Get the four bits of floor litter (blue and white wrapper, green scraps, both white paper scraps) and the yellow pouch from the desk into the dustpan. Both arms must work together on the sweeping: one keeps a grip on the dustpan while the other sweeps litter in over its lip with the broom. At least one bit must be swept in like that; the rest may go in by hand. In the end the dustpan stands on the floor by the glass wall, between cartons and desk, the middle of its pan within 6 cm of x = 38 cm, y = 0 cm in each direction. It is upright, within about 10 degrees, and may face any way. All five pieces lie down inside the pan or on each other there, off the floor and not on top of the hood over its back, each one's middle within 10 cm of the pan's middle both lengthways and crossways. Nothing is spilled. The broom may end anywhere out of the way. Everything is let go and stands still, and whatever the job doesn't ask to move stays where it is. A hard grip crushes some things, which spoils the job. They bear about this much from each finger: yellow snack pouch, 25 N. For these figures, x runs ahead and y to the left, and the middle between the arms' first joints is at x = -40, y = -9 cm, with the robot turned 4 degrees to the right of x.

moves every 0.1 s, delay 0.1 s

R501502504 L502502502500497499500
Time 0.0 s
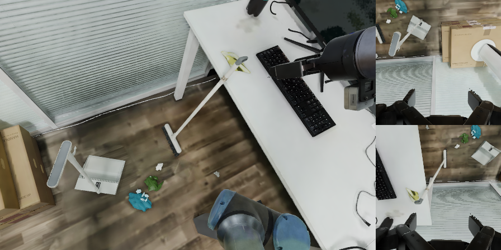C565 R577590328484587547407503463088 L395592255480587545408498462088

R502503508 L504505504501494498500
R504507515499499500500 L508509507501487497500
R506508519 L510512509501483496500
R508511526498498499500 L515516513501477494500
R509512530499497499500 L517519515502474493500
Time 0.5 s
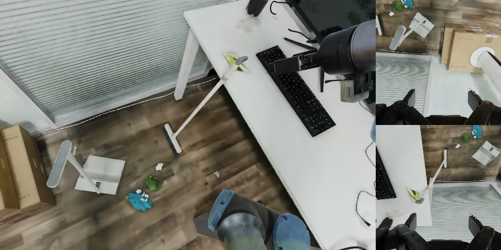C565 R578592334484587546408503462088 L398596257477588542416503446088

R511515536498497499500 L519521517502472493500
R512516539498497499500 L519521517502471493500
R513518543498497499500 L519522517502471493500
R513519543498496499500 L519522517503470492500
R514519544498497499486 L519522516503471493500
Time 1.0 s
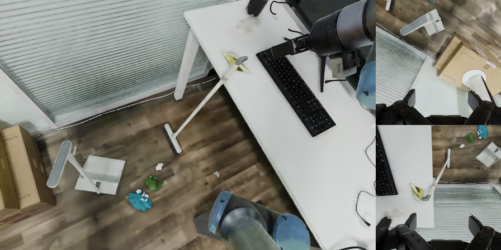C565 R583600351483589542410503457088 L407605265470589533449514415088

R513518544498497499486 L519522517502470492500
R513518544498497499487 L520521517502471493468
R513518544498496499500 L520520518502470492468
R513518544498497499500 L521521517503471492470
R513518544498497499500 L520521517503470492488
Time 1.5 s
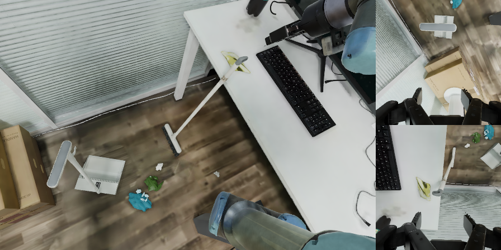C565 R589608371482591538412502453074 L416615273468592521496521402062

R513520543498497499500 L520521517503471492500
R513521543498496499500 L520520518502470492500
R512524541497496499500 L521520518502470492500
R511526540497496499500 L520520517502470493500
R510531537497496499500 L520520517502471493500
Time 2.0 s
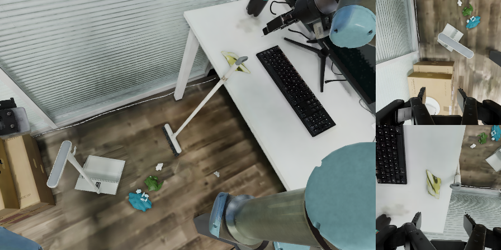C565 R595618391481592534415502448074 L425625281472595510544522413056

R509534535498496499500 L520520518503471492500
R507538529498497499500 L520520518503470492500
R506541526498497499500 L519520516503470492500
R503545519498497499500 L518519515502470492500
R501547514498497499500 L516519515503471492500
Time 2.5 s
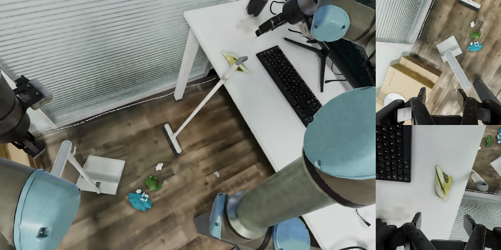C565 R599635405481594529418501443074 L434635288481598503581517444056

R499548508498497499500 L514518514503470492500
R499548505498497499500 L513518512503470493500
R498543504498497499500 L514526513501476494500
R498538503 L517533516501482495500
R498530503499498500500 L511542512500491497500
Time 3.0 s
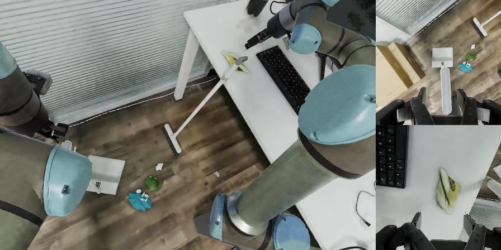C565 R599655408481595526420500440074 L441644295492600501599508485056

R499526502 L505545506500496499500
R499518502 L500538502
R499514501499499499500 L499527501
R499507500 L499512500
R500504500 L499505499
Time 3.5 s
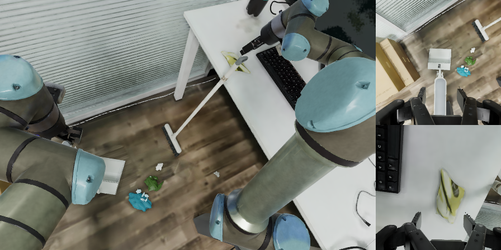C565 R598664409481595525421500438074 L443660297493600500599507491056

hold
hold
R497506500499502500500 L499505500
R494511499498503499500 L499511500
R489521499496505497500 L498521501500500500490
R486527498494506496500 L498527500500500500490
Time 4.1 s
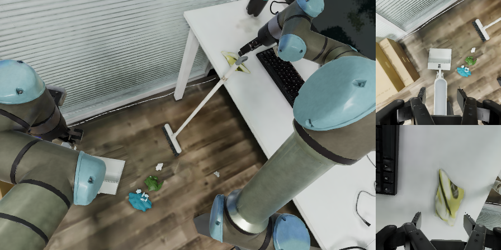C565 R597667409483596523420500440074 L443663297493600500599507491056

R487532498495505497500 L497530500500500500491
R491531499497503498500 L498529500
R496526499 L498523500
R498520499 L499517500
R500510499 L499508500
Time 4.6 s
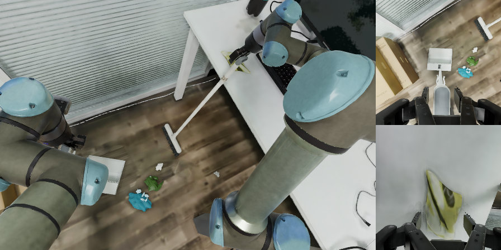C565 R593680408487597519417500445074 L442675297493600500599507491046

R500504500 L499503500
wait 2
R500502500
R500503500
R500503500
R500503499
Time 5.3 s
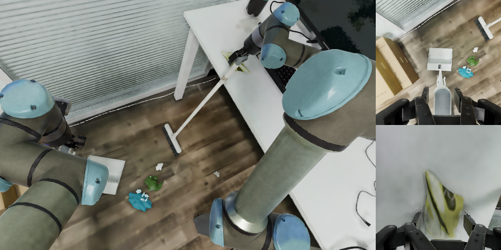C565 R593682408487597519417500445074 L442677297493600500599507491046

R500503499
R500504500
R500504500
R500504500
R500503500
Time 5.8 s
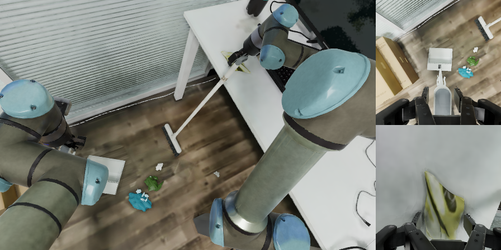C565 R593683408487597519417500445074 L442677297493600500599507491046

R500502500
R499502499
R499503499
R500504499
R500504500
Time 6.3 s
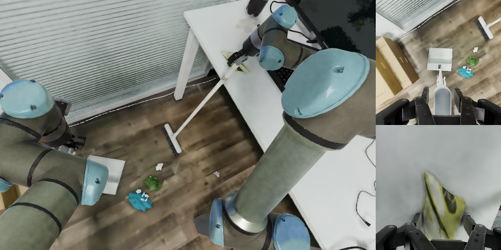C565 R593684408487597519417500445074 L442677297493600500599507491046

R500504499
R500500500
hold
R500499500
hold
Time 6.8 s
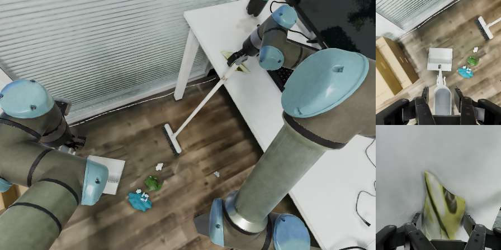C565 R593684408487597519417500445074 L442677297493600500599507491046

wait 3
R500499500
R500497500
R500497500
R500497500
R500497501501500500487 L500500500500500500469
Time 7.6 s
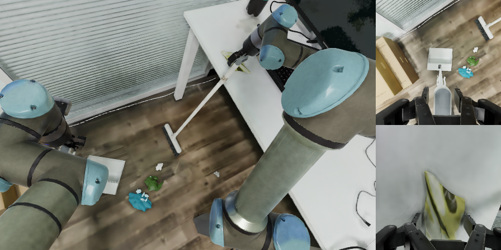C565 R593684408487598518417499445074 L442677297493600500599507491046

R500498501501500500487 L500500500500500500469
R500499500501500500488 L500500500500500500471
L500500500500500500486
L500500500500500500486
L500500500500500500486
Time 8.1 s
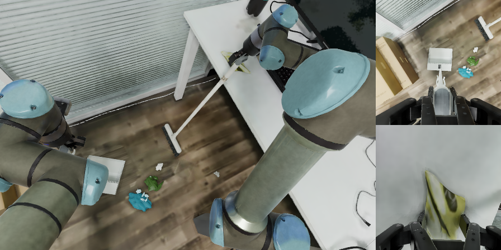C565 R593683408487597519417500445061 L442677297493600500599507491029

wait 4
R500494500
R500488501
R498480504
R497477507
R495472511
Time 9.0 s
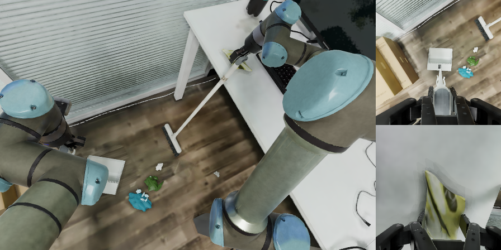C565 R592679409487597519417500445061 L442677297493600500599507491029

R495470512
R496475511
R497483507
R498492503
R498497501
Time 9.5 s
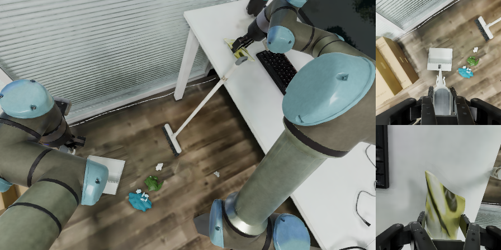C565 R591668413487597519417500445061 L442677297493600500599507491029

R499499500
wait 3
R492499502 L502494501
R484497503500502500500 L503488502
R467495505500504500500 L507476505
R456495506499506500500 L510469506
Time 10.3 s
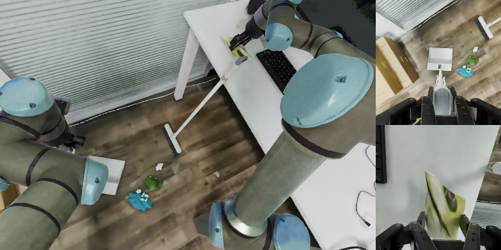C565 R587667414488597520416500446061 L442674297493600500599507491029

R439493508499507500500 L513458509
R431493509499508500500 L514453510
R424503501500509500500 L515448514500508500490
R425513492500509500500 L515447516500516500490
R434531476500509500500 L515445520500525500490
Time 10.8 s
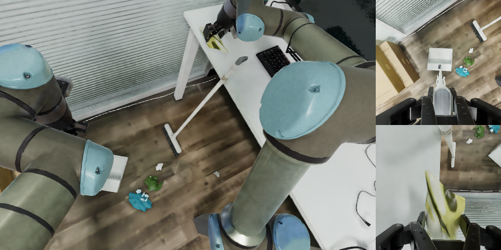C565 R557664417490597521410500457061 L447655302493600500599507485029

R442541467499508500500 L515443523500528500490
R453552458499507500500 L515442524500530500490
R458554456499506500500 L515442525500530500490
R462556453500506500500 L515442525500531500490
R461554453500506500500 L515442525500531500490
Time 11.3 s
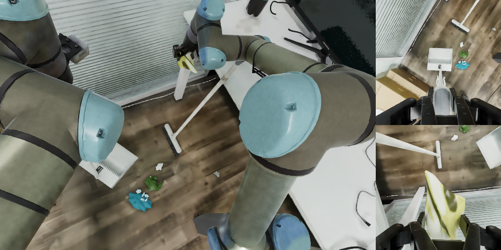C565 R533684400493597522405500468061 L453628312494600503582507444029

R459552452500504500500 L515446523500529500490
R457551452 L514449522500527500490
R455550452 L513456519500523500490
R455549452 L511461517500521500490
R455547452 L510469513500516500490
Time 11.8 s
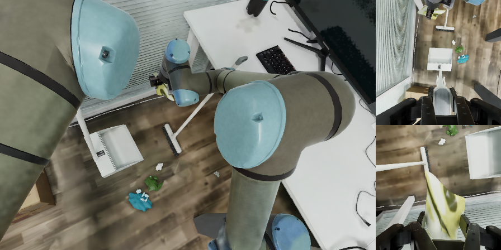C565 R513707378493597522404500472061 L459605322495600505551507414029

R454546451 L508474511501514500490
R453546451 L507482508500509500490
R453547451 L505487506500507499490
R454549452 L504494504500503499490
R455550453 L502497501
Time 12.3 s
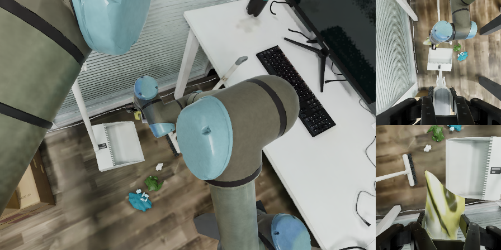C565 R492727356493597522404500472061 L462595326496600506535507407029

R461552460
R466555465
R476560475
R482563481
R490559489
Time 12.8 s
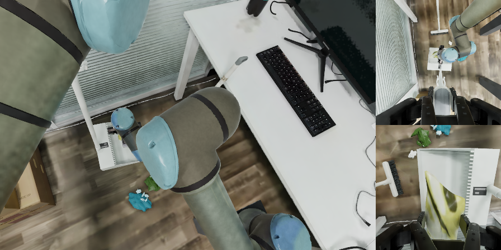C565 R476752340493597522404500472061 L462595326497600506535507407029

R493553491
R496538495
R498528496
R499513498
R500507498
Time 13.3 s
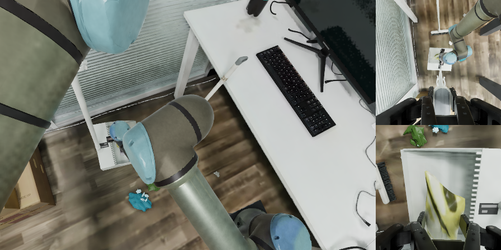C565 R473770338493597522404500472061 L462595326497600506535507407029

R501502499
R501502499
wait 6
R501509500
R503518500
R503525501499500499500
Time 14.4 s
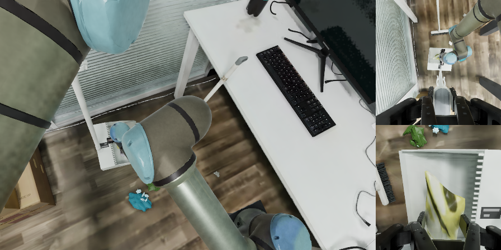C565 R473773337494597522404500472061 L462595326497600506535507407029

R502526502
R501524501
R501521501
R500511501500500501507
R500505501500500501507
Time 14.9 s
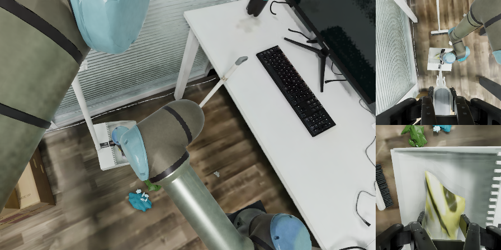C565 R474784337494598521404501472061 L462595326497600506535507407029

R499500500500500500507
hold
hold
hold
hold
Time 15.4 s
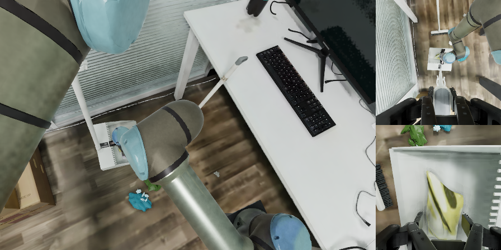C565 R474785337494598521404501472068 L462595326497600506535507407029

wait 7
R502491501
R503483502
R507467502
R509457503
R517442508 L500506502500502500490
R522435512499500500500 L501512503500503501490
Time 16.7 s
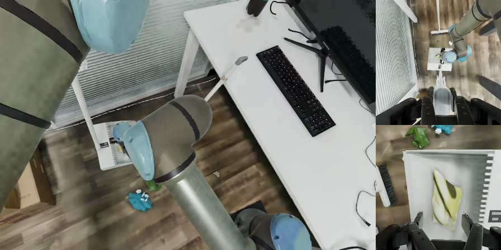C565 R476772338494598521404501472068 L462595326497600506535507406029

R532432519494498499500 L501523505500505501490
R537435524489496499500 L501530506499506501490
R544439529486496498500 L501540509499508500490
R545441530487496498500 L501546510499510500490
R546442531487496498500 L502557512500512500490
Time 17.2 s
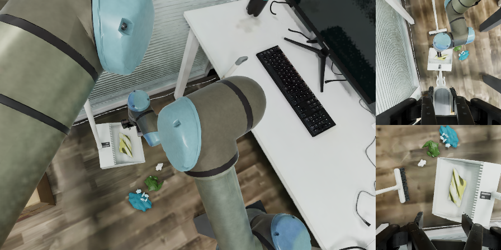C565 R492742348496600507405498468068 L463607329497600507526507404029

R545441532488496499500 L502563514500513500490
R545441531487497498500 L503569515500514500490
R545441531488496498500 L502570516499515501490
R546441531487496498500 L503571515499515501490
R546442531487496498500 L502570515499515501490
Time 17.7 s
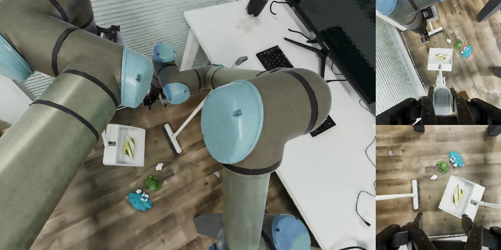C565 R513715362499599486407494463068 L465635336498600508504508400029

R546442530486496498500 L502564513499513500490
R546442530486495498500 L501558511499513500490
R547441530485495498492 L502550507499509500490
R547441530484495497492 L502545505500506500490
R549444528483495497492 L503538501
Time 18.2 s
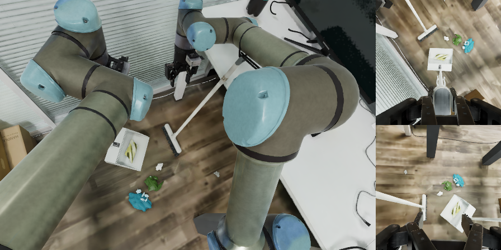C565 R534688376504593464410488458064 L466662341499600507484507401029

R550445527482495497500 L504534499
R552448525486496498500 L503525497
R553451524490497498500 L502519498
R555456520495499499500 L500511498
R556459519 L500507498
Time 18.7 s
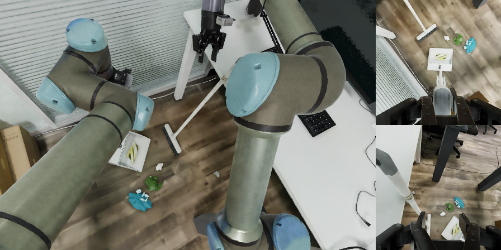C565 R557662388511583445412482455060 L468673341500600508483508402029

R550467515 L500503499
R544472514 L500503499
R530483509 L499502499
R522488507
R510496503
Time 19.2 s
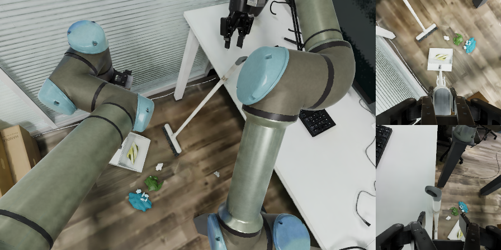C565 R576648394511582444412482456060 L468674341500600507483507402029

R506499502
R501502500
R501502500
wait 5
R501507495
R502514491
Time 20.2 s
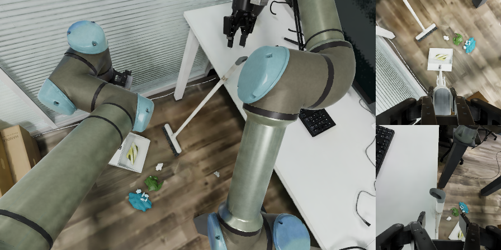C565 R578648394511582444412482456060 L467674341500600507483507402029

R504525482501499500485
R505531477501499500485
R506536473501500500486
R505535475
R504527481
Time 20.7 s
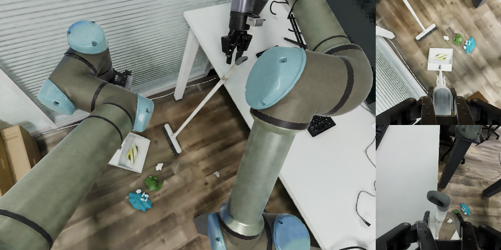C565 R580662385511582444412482455045 L467674341500600507483507402029

R503518486
R502507494500500500460
R501501498500500500460
R500498501500500500461
R500499500500500500478
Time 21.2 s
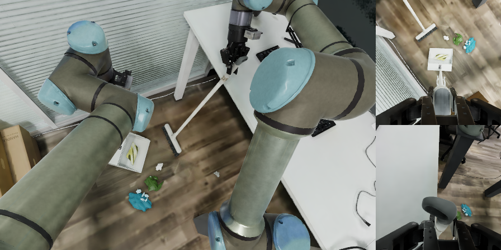C565 R581668380511582444412482456025 L467674341500600507483507402029

R500499500500500500483
R500499501500500500483
R500499501500500500483
hold
hold
hold
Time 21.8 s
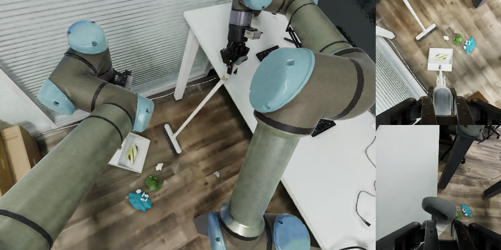C565 R581668381511582444412482456022 L467674341500600507483507402029

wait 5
R495495498
R491491495501500499490
R482482490502500498490
R476476488502500497490
R468468482502500496490
R465464478502500495490
R474469471502504494490
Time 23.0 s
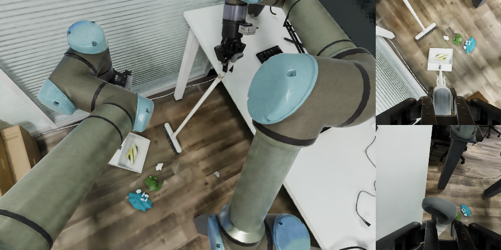C565 R571659375515583446412486455022 L467674341500600507483507402029

R486479466502508493490
R502491460502513491490
R508498458502515491490
R516502456501516491490
R517503456501516491490
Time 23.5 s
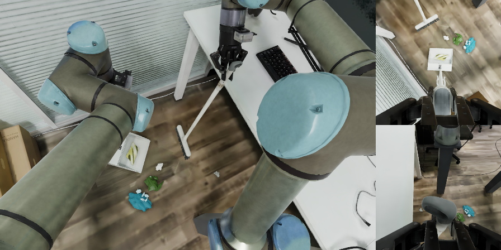C565 R569652359516582446405499470022 L467674341500600507483507402029

R517503455501516491490
R518504456502517490490
R518504456502517491490
R518504456502516491490
R517505456501516491490
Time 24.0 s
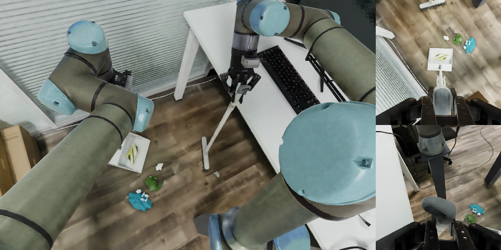C565 R578655337513581443401515499022 L467674341500600507483507402029

R517506457501516490490
R517511463501514492490
R517515467501511494490
R515524478501506497490
R514528485500503498490
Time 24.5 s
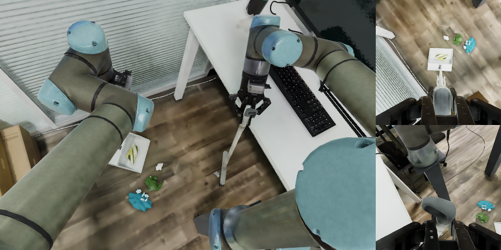C565 R585660321511581442405526518022 L467674341500600507483507402029

R509525493
R507518494
R503508497
R502504498
hold
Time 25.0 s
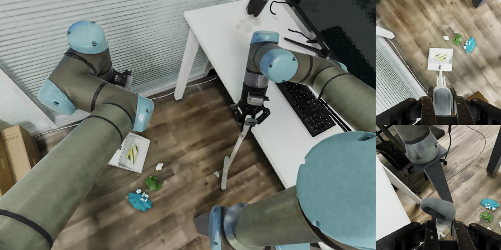C565 R589668318511581442406527519022 L467674341500600507483507402029

hold
hold
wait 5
R495503495501500500490
R491507490502500500490
R490504492
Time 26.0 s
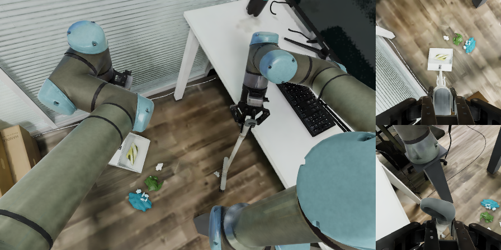C565 R588669317511581442406527519022 L467674341500600507483507402029

R493499498502500502490
R493494504501500504490
R491492505501500506490
R490491506501500506490
R490492505501500506490
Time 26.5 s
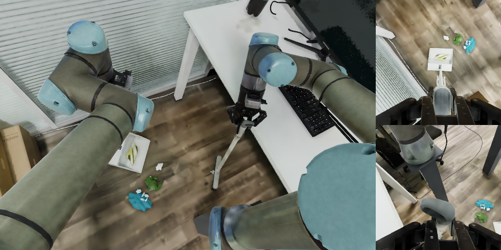C565 R584668317507582443404522520022 L467674341500600507483507402029

R490492506502500505490
R490493506502500505490
R490494506502500506490 L500502500
R489494506501500506490 L500504499
R490495506501500506490 L500505499
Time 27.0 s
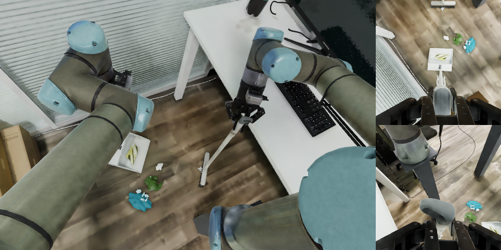C565 R580665319500584445403513520022 L467674341500600507483507402029

R490495506501500506490 L499506499
R490497505501500506490 L500504500
R490498506501500506490 L500504500
R490499506501500506490 L500503500
R490499506501500506490 L500503499
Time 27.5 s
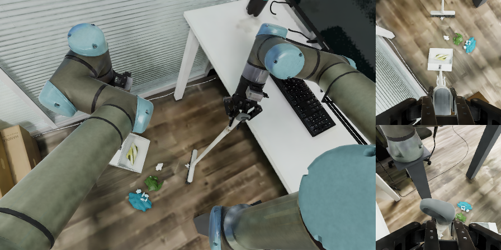C565 R575664321492584446402504520022 L467676341500600507483507402029

R490500506501500506490 L500502499
R490501506502500506490
R491501506502500506490
R492502505501500505490
R494501503500500504490
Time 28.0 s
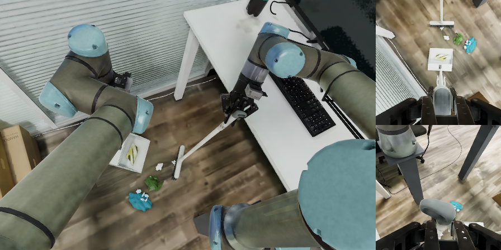C565 R571664324485584448402494520022 L467676341500600508483507402029

R495501503
R497500502
R498500502
hold
hold
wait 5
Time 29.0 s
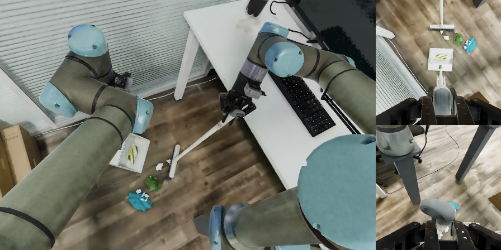C565 R570665325482584448402492520022 L467676341500600508483507402029

hold
R492500501
R484500503501501500490
R470500506502501499490
R463500508
R455500510
R454500511
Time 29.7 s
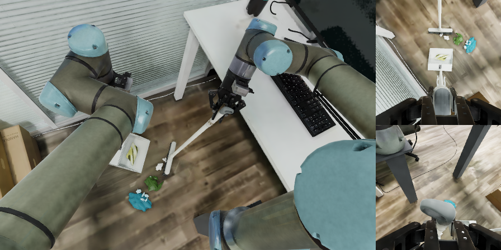C565 R558665327483585450402492520022 L467676341500600508483507402029

R452500512
R452500512
R452500512
R452500512
R458500510
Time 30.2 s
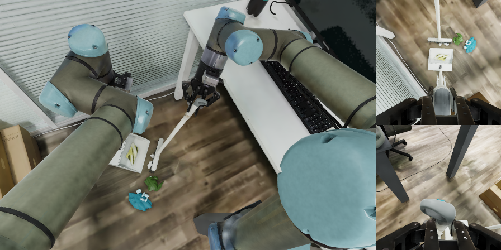C565 R534665333483585450402492520022 L467676341500600508483507402029

R464500508
R473499507
R476499506
R479498505
R478497505
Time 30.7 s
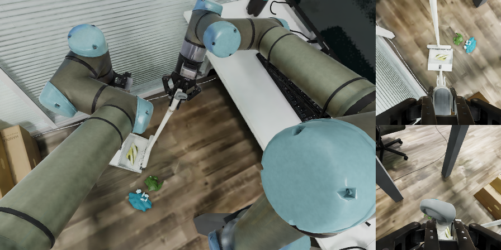C565 R522664336483585450402492520022 L467676341500600508483507402029

R479495505
R479494505
R479494505
R478495505
R481497504
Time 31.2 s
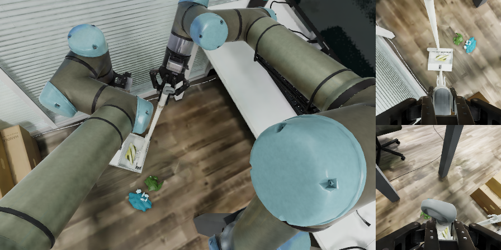C565 R511662339483585450402492520022 L467676341500600508483507402029

R483498504
R490499502
R495499501
hold
hold
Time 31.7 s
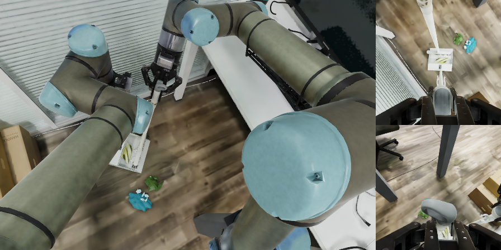C565 R506661340483585450402492520022 L467676341500600508483507402029

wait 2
R507497496
R513493492
R526485485
R533480481501500500490
R543474471 L499496497
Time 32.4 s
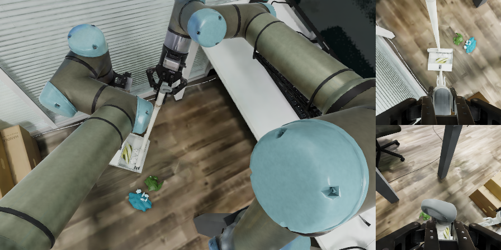C565 R512658336483584449402492520022 L467676341500600508483507402029

R547472464502500500490 L497491495
R536477448501503500490 L495481491
R520485438501506499490 L493474490
R502493430500508499490 L487472480500502500490
R494497429500508499490 L482473471500504500490
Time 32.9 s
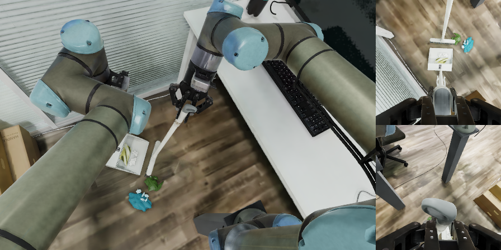C565 R527649314481585451403493525022 L465670337499600507483507402029

R489500428499508499490 L475482458500510499490
R489500428499508498490 L471489451501514499490
R490500429500508498490 L468496445501516499490
R489500428500508499490 L468496445501515500490
R490501428500508499490 L471499449500514500490
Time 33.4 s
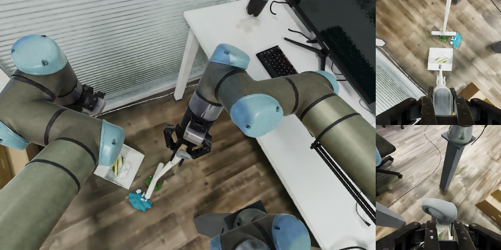C565 R522648281477585453407495537022 L453664316501600507466507406029

R489501428500508499490 L473500455500514500490
R490501429500508498490 L479507464500510500490
R489500429500508499490 L482512469501507500490
R492506436499507499490 L489519479
R493511443500507499490 L491521485
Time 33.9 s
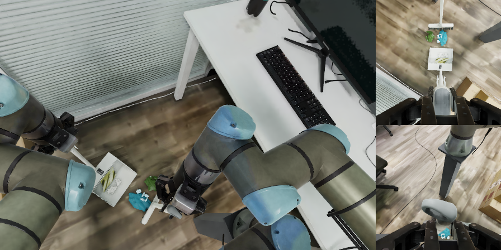C565 R517649245472586456413497550022 L442669296502600507450507414029

R498523459500504499490 L496518492
R500530471 L497514494
R502529485 L499506498
R502521490 L500502499
R501510496 L500499501
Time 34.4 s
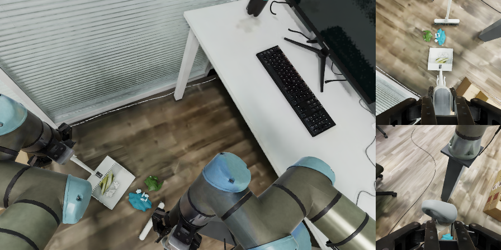C565 R517659232471586457415498553022 L440674293502600507450507414029

R501505498
hold
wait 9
R498503501 L499502498
R495507503 L497503496
R493509505 L497505495
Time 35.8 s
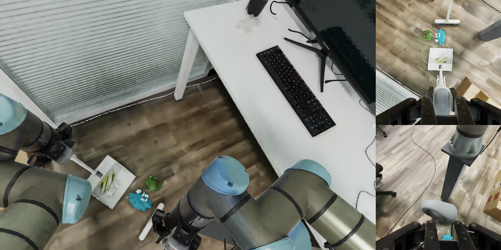C565 R517661232471586457415498553022 L440674294502600507450507414029

R492509505500501501490 L498504497
R487507509502501504490 L500504499
R481507514504501507490 L500504499
R474509521506500510490 L500504499
R470512524507500511490 L500504498
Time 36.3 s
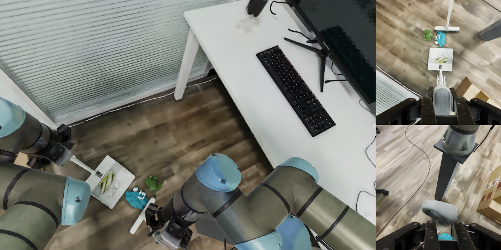C565 R511665237466585461416491553022 L440676293502600507450508414029

R470509518505500508490 L500503498
R472505511502500503490 L500502498
R476501507 L500501498
R479499510 L500501498
R482497511
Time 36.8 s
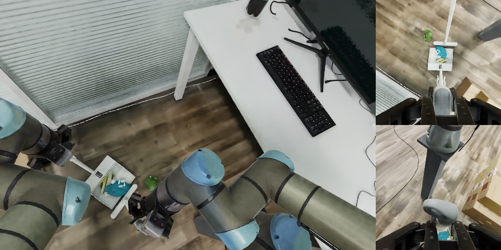C565 R498668244458584465417481553022 L439676293502600507450507414029

R482496512
R482495512
R482495512
R482495512
R482495512
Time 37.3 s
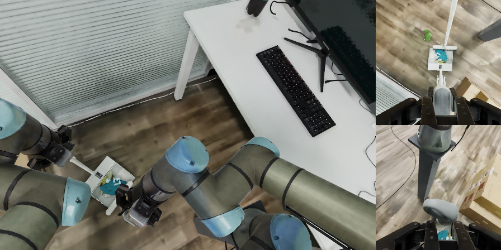C565 R490666249459584465417481553022 L439676293502600507450507414029

R483496511
R485497510
R491499506
R496499502
hold
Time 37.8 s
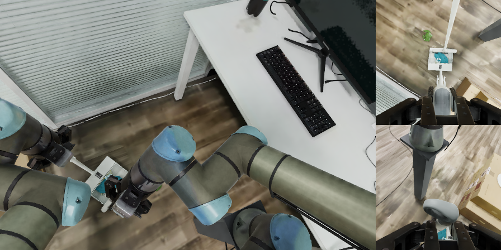C565 R484665253459584465417481553022 L439676292502600507450507414029

hold
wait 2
R505495500
R511490499
R523480497
R530474495499500499490
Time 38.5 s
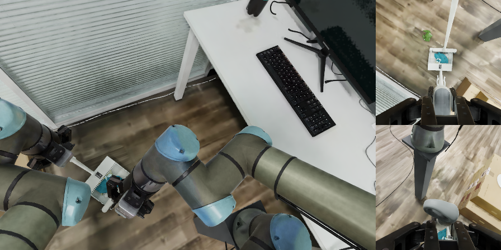C565 R486662253459584465417481552022 L439676292502600507450507414029

R541469502499498499490 L502495501
R547468509499496499490 L505489502
R548476526500486499490 L509478504
R544486536500477499490 L513470505501500499490
R541496548500471499490 L517472498501495499490
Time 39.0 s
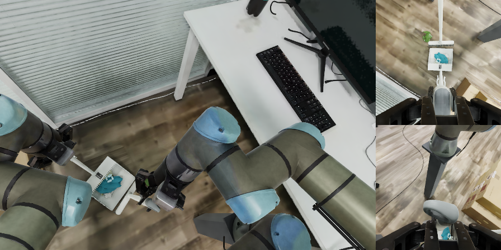C565 R505650257464585460411483543022 L442672293502600506450507414029

R541499550500471499490 L520477492501490499490
R541500553500471498490 L520486485500482500490
R541500553500471498490 L519491482500476500490
R541500553499472498490 L521497477500472500490
R541500553499472499490 L523498474501470500490
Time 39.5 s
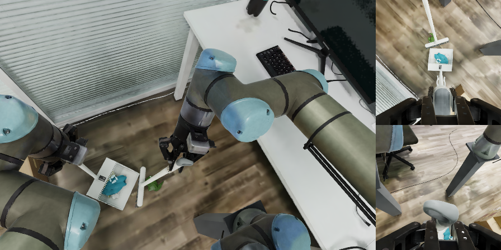C565 R524649281488585449401485498022 L450664287501600507472507404029

R541500554499472499490 L525499471500470500490
R541500554500471499490 L525499472500470500490
R541501552500472498490 L525499472500470500490
R540501551500472498490 L524499472501470500490
R534506541500478499490 L524500472501470500490
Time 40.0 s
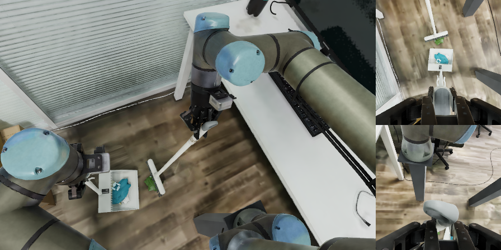C565 R543649306514585450412487454022 L462664274497600507520507402029

R528511533500482499490 L524500474500471500490
R521523520500491500490 L520502479500474500490
R519531514499496499490 L516502483500477500490
R513529507 L515507487500483500490
R509521504 L518511488500488500490
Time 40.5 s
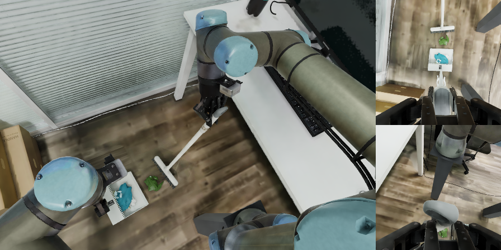C565 R554657319524585454423488438022 L471665263495600505559507419029

R504510501 L518519494500495500490
R502505499 L516524499
L510522502
L508516502
L504507502
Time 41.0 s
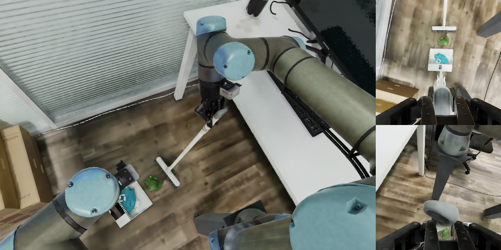C565 R555661319525585453423488438022 L478673261494600505564507424029

L502503501
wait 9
R498503498 L501501499
R496507497501501501490 L502502497
R494509495 L502504497
R492508494 L500504498
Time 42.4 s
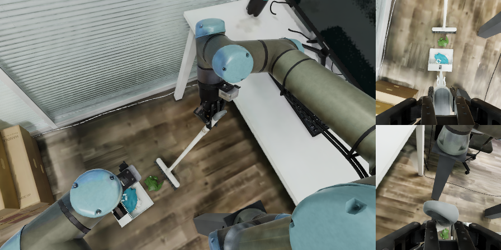C565 R555663318524585453422488438022 L479675261494600505564507424029

R486504490 L500504499
R481502487 L499504499
R471501480 L499503499
R466500475 L499503500
R460499472 L499502500
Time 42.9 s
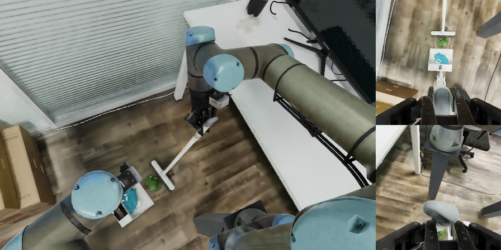C565 R547665312524585453422488438022 L479676261494600505564507424029

R461499472
R461499472
R462499473
R468499476
R474499478
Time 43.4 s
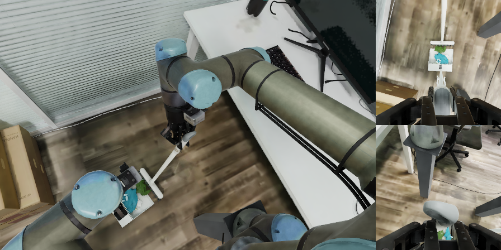C565 R529665299524585453422488438022 L479676261495600505564507424029

R480499482
R481498485
R482497487
R482496488
R482495488
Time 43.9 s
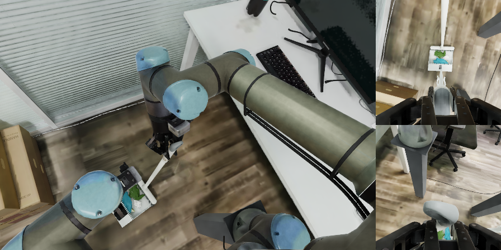C565 R520664291524585454422488438022 L479676261495600505564507424029

R482494488
R482494488
R482494487
R483496489
R485497490
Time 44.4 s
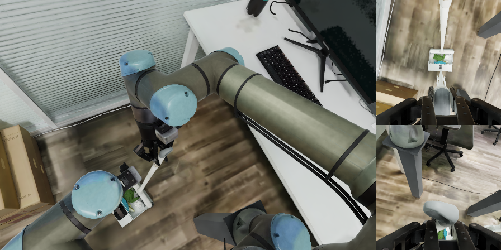C565 R513662286524585454422488438022 L479676261495600505564507424029

R491498495
R495498498
R498499500
hold
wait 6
R506497504
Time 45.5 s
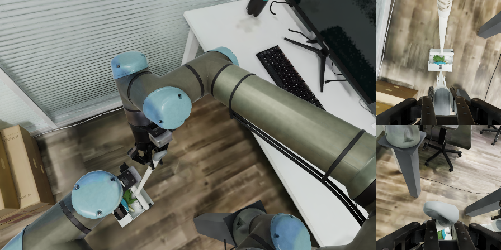C565 R510662284524585454422488438022 L479676261495600505564507424029

R512493508
R526486517
R534482523500501501490
R545478534 L498496502
R550478539 L496491504501500500490
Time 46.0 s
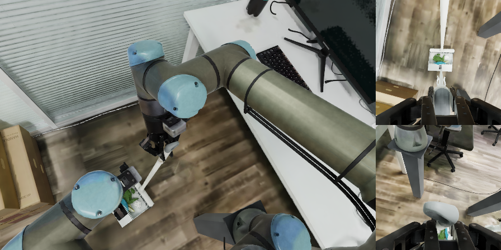C565 R521656292522586453422487439022 L479676261494600505564507424029

R550484549500502500490 L493483511
R545492555500503501490 L491479516
R540501561499504502490 L484481527501501499490
R538505563498504502490 L479485533501503499490
R537507564498505502490 L472492544500504500490
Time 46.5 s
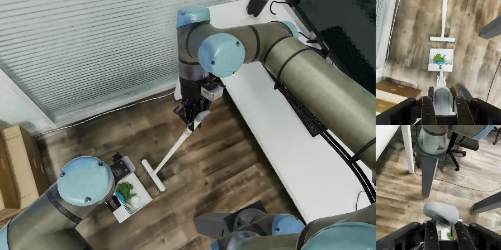C565 R539652314519586452420485442022 L474669268495600506564508423029

R537507564499505501490 L470496548500505500490
R537508563499505501490 L464500556500505500490
R538508564499505501490 L462499559500506499490
R537508563498505502490 L461499562500506500490
R537507563498505502490 L461499562500507500490
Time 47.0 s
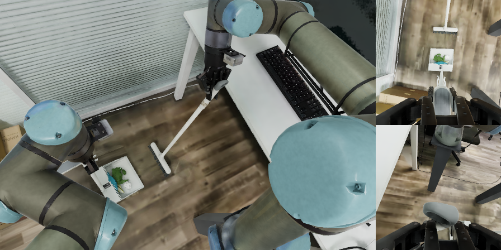C565 R555655344512585449416482449022 L458668291495600506557507418029

R536508561498504502490 L460499562501507500490
R536508560499504501490 L459499563501506500490
R531508551499504501490 L460500562500506500490
R527508543499504501490 L460500562500506500490
R521510528 L460500560500507500490
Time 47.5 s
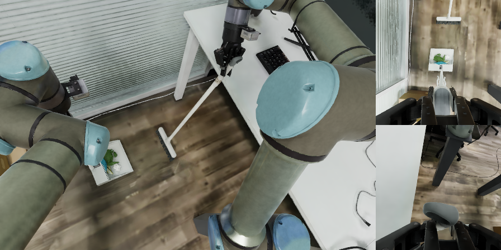C565 R571658371506585447413479455022 L439668320496600507548508413029

R518512520 L461499560500506500490
R516515511 L464500555500506500490
R516517509 L467500551500505500490
R514517506 L473504542500504500490
R512516504 L476506538500503500490
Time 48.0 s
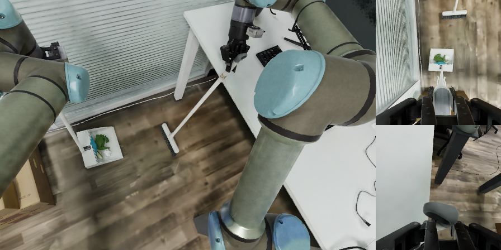C565 R578664380505585447413478457022 L422668345496600507540508409029

R508510502 L483513527
R504505500 L487515521
R502501499 L493515512
R502501499 L495511510
L498505505
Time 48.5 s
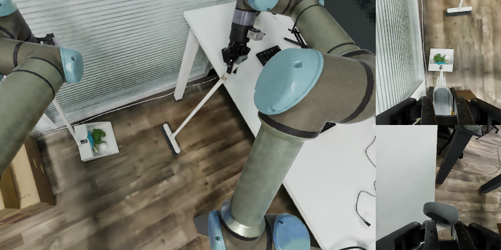C565 R580667381505585447413478457022 L416674356497600507538508408029

L499501503
L500498502
L500498502
hold
hold
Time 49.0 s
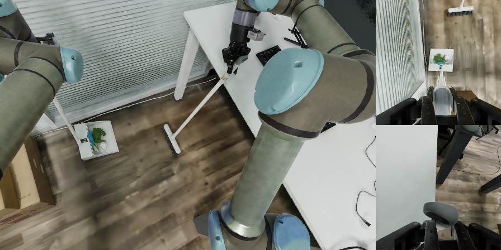C565 R580667380505584447413478457022 L415675357497600507538508408029

hold
L501503498
L501506497
L501505497
L501502499
R500500500500500500536 L501502499500500500529
R500500500500500500536 L501502499500500500530
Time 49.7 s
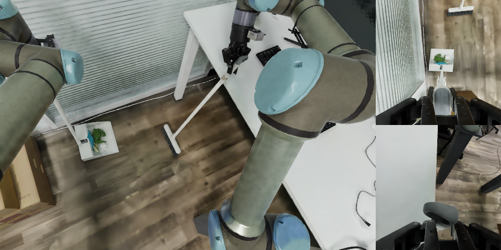C565 R580667380505584447413478457022 L415676356497600508538508408029

R500500500500500500536 L501502498500500500529
R500500500500500500525 L501501499500500500517
R500500500500500500512
hold
hold
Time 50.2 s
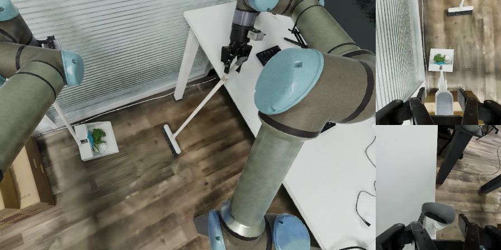C565 R580667380505584447413478457058 L416677356497600507538508408058

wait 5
R499493504 L500493499
R499487508 L501486499
R498474517 L501472498
R497466522 L501463498
R496461526 L501459497
R496463524 L501460497
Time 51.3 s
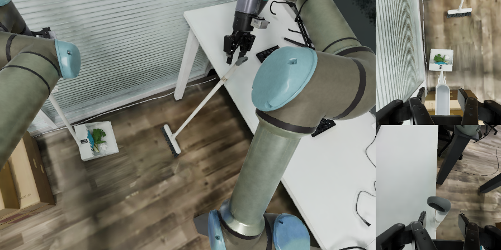C565 R580657386505584447413478457058 L416666355497600507538508408058

R497473518 L501470498
R497481513 L500478499
R498491506 L500491499
R498496503 L500495500
hold
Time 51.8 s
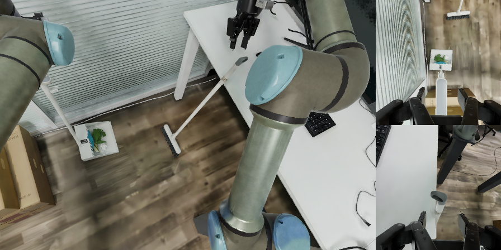C565 R580647393505584447413478457058 L416656354497600508538508408058

hold
hold
hold
hold
hold
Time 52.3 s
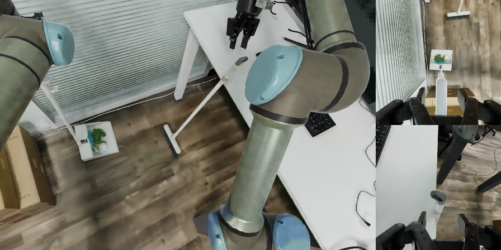C565 R579648393505584447413478457058 L416655354497600508538508408058

hold
hold
hold
hold
hold
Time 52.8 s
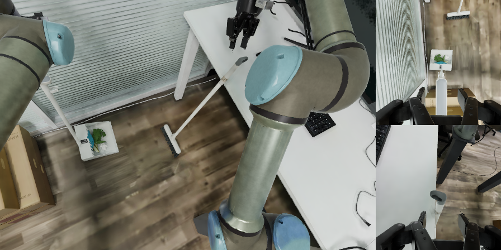C565 R579648393505584447413478457058 L416655354497600508538508408058

hold
hold
hold
hold
hold
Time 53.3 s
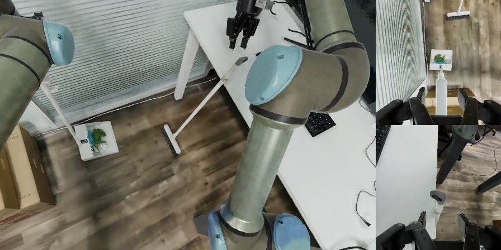C565 R579648393505584447413478457058 L416655354497600508538508408058

done
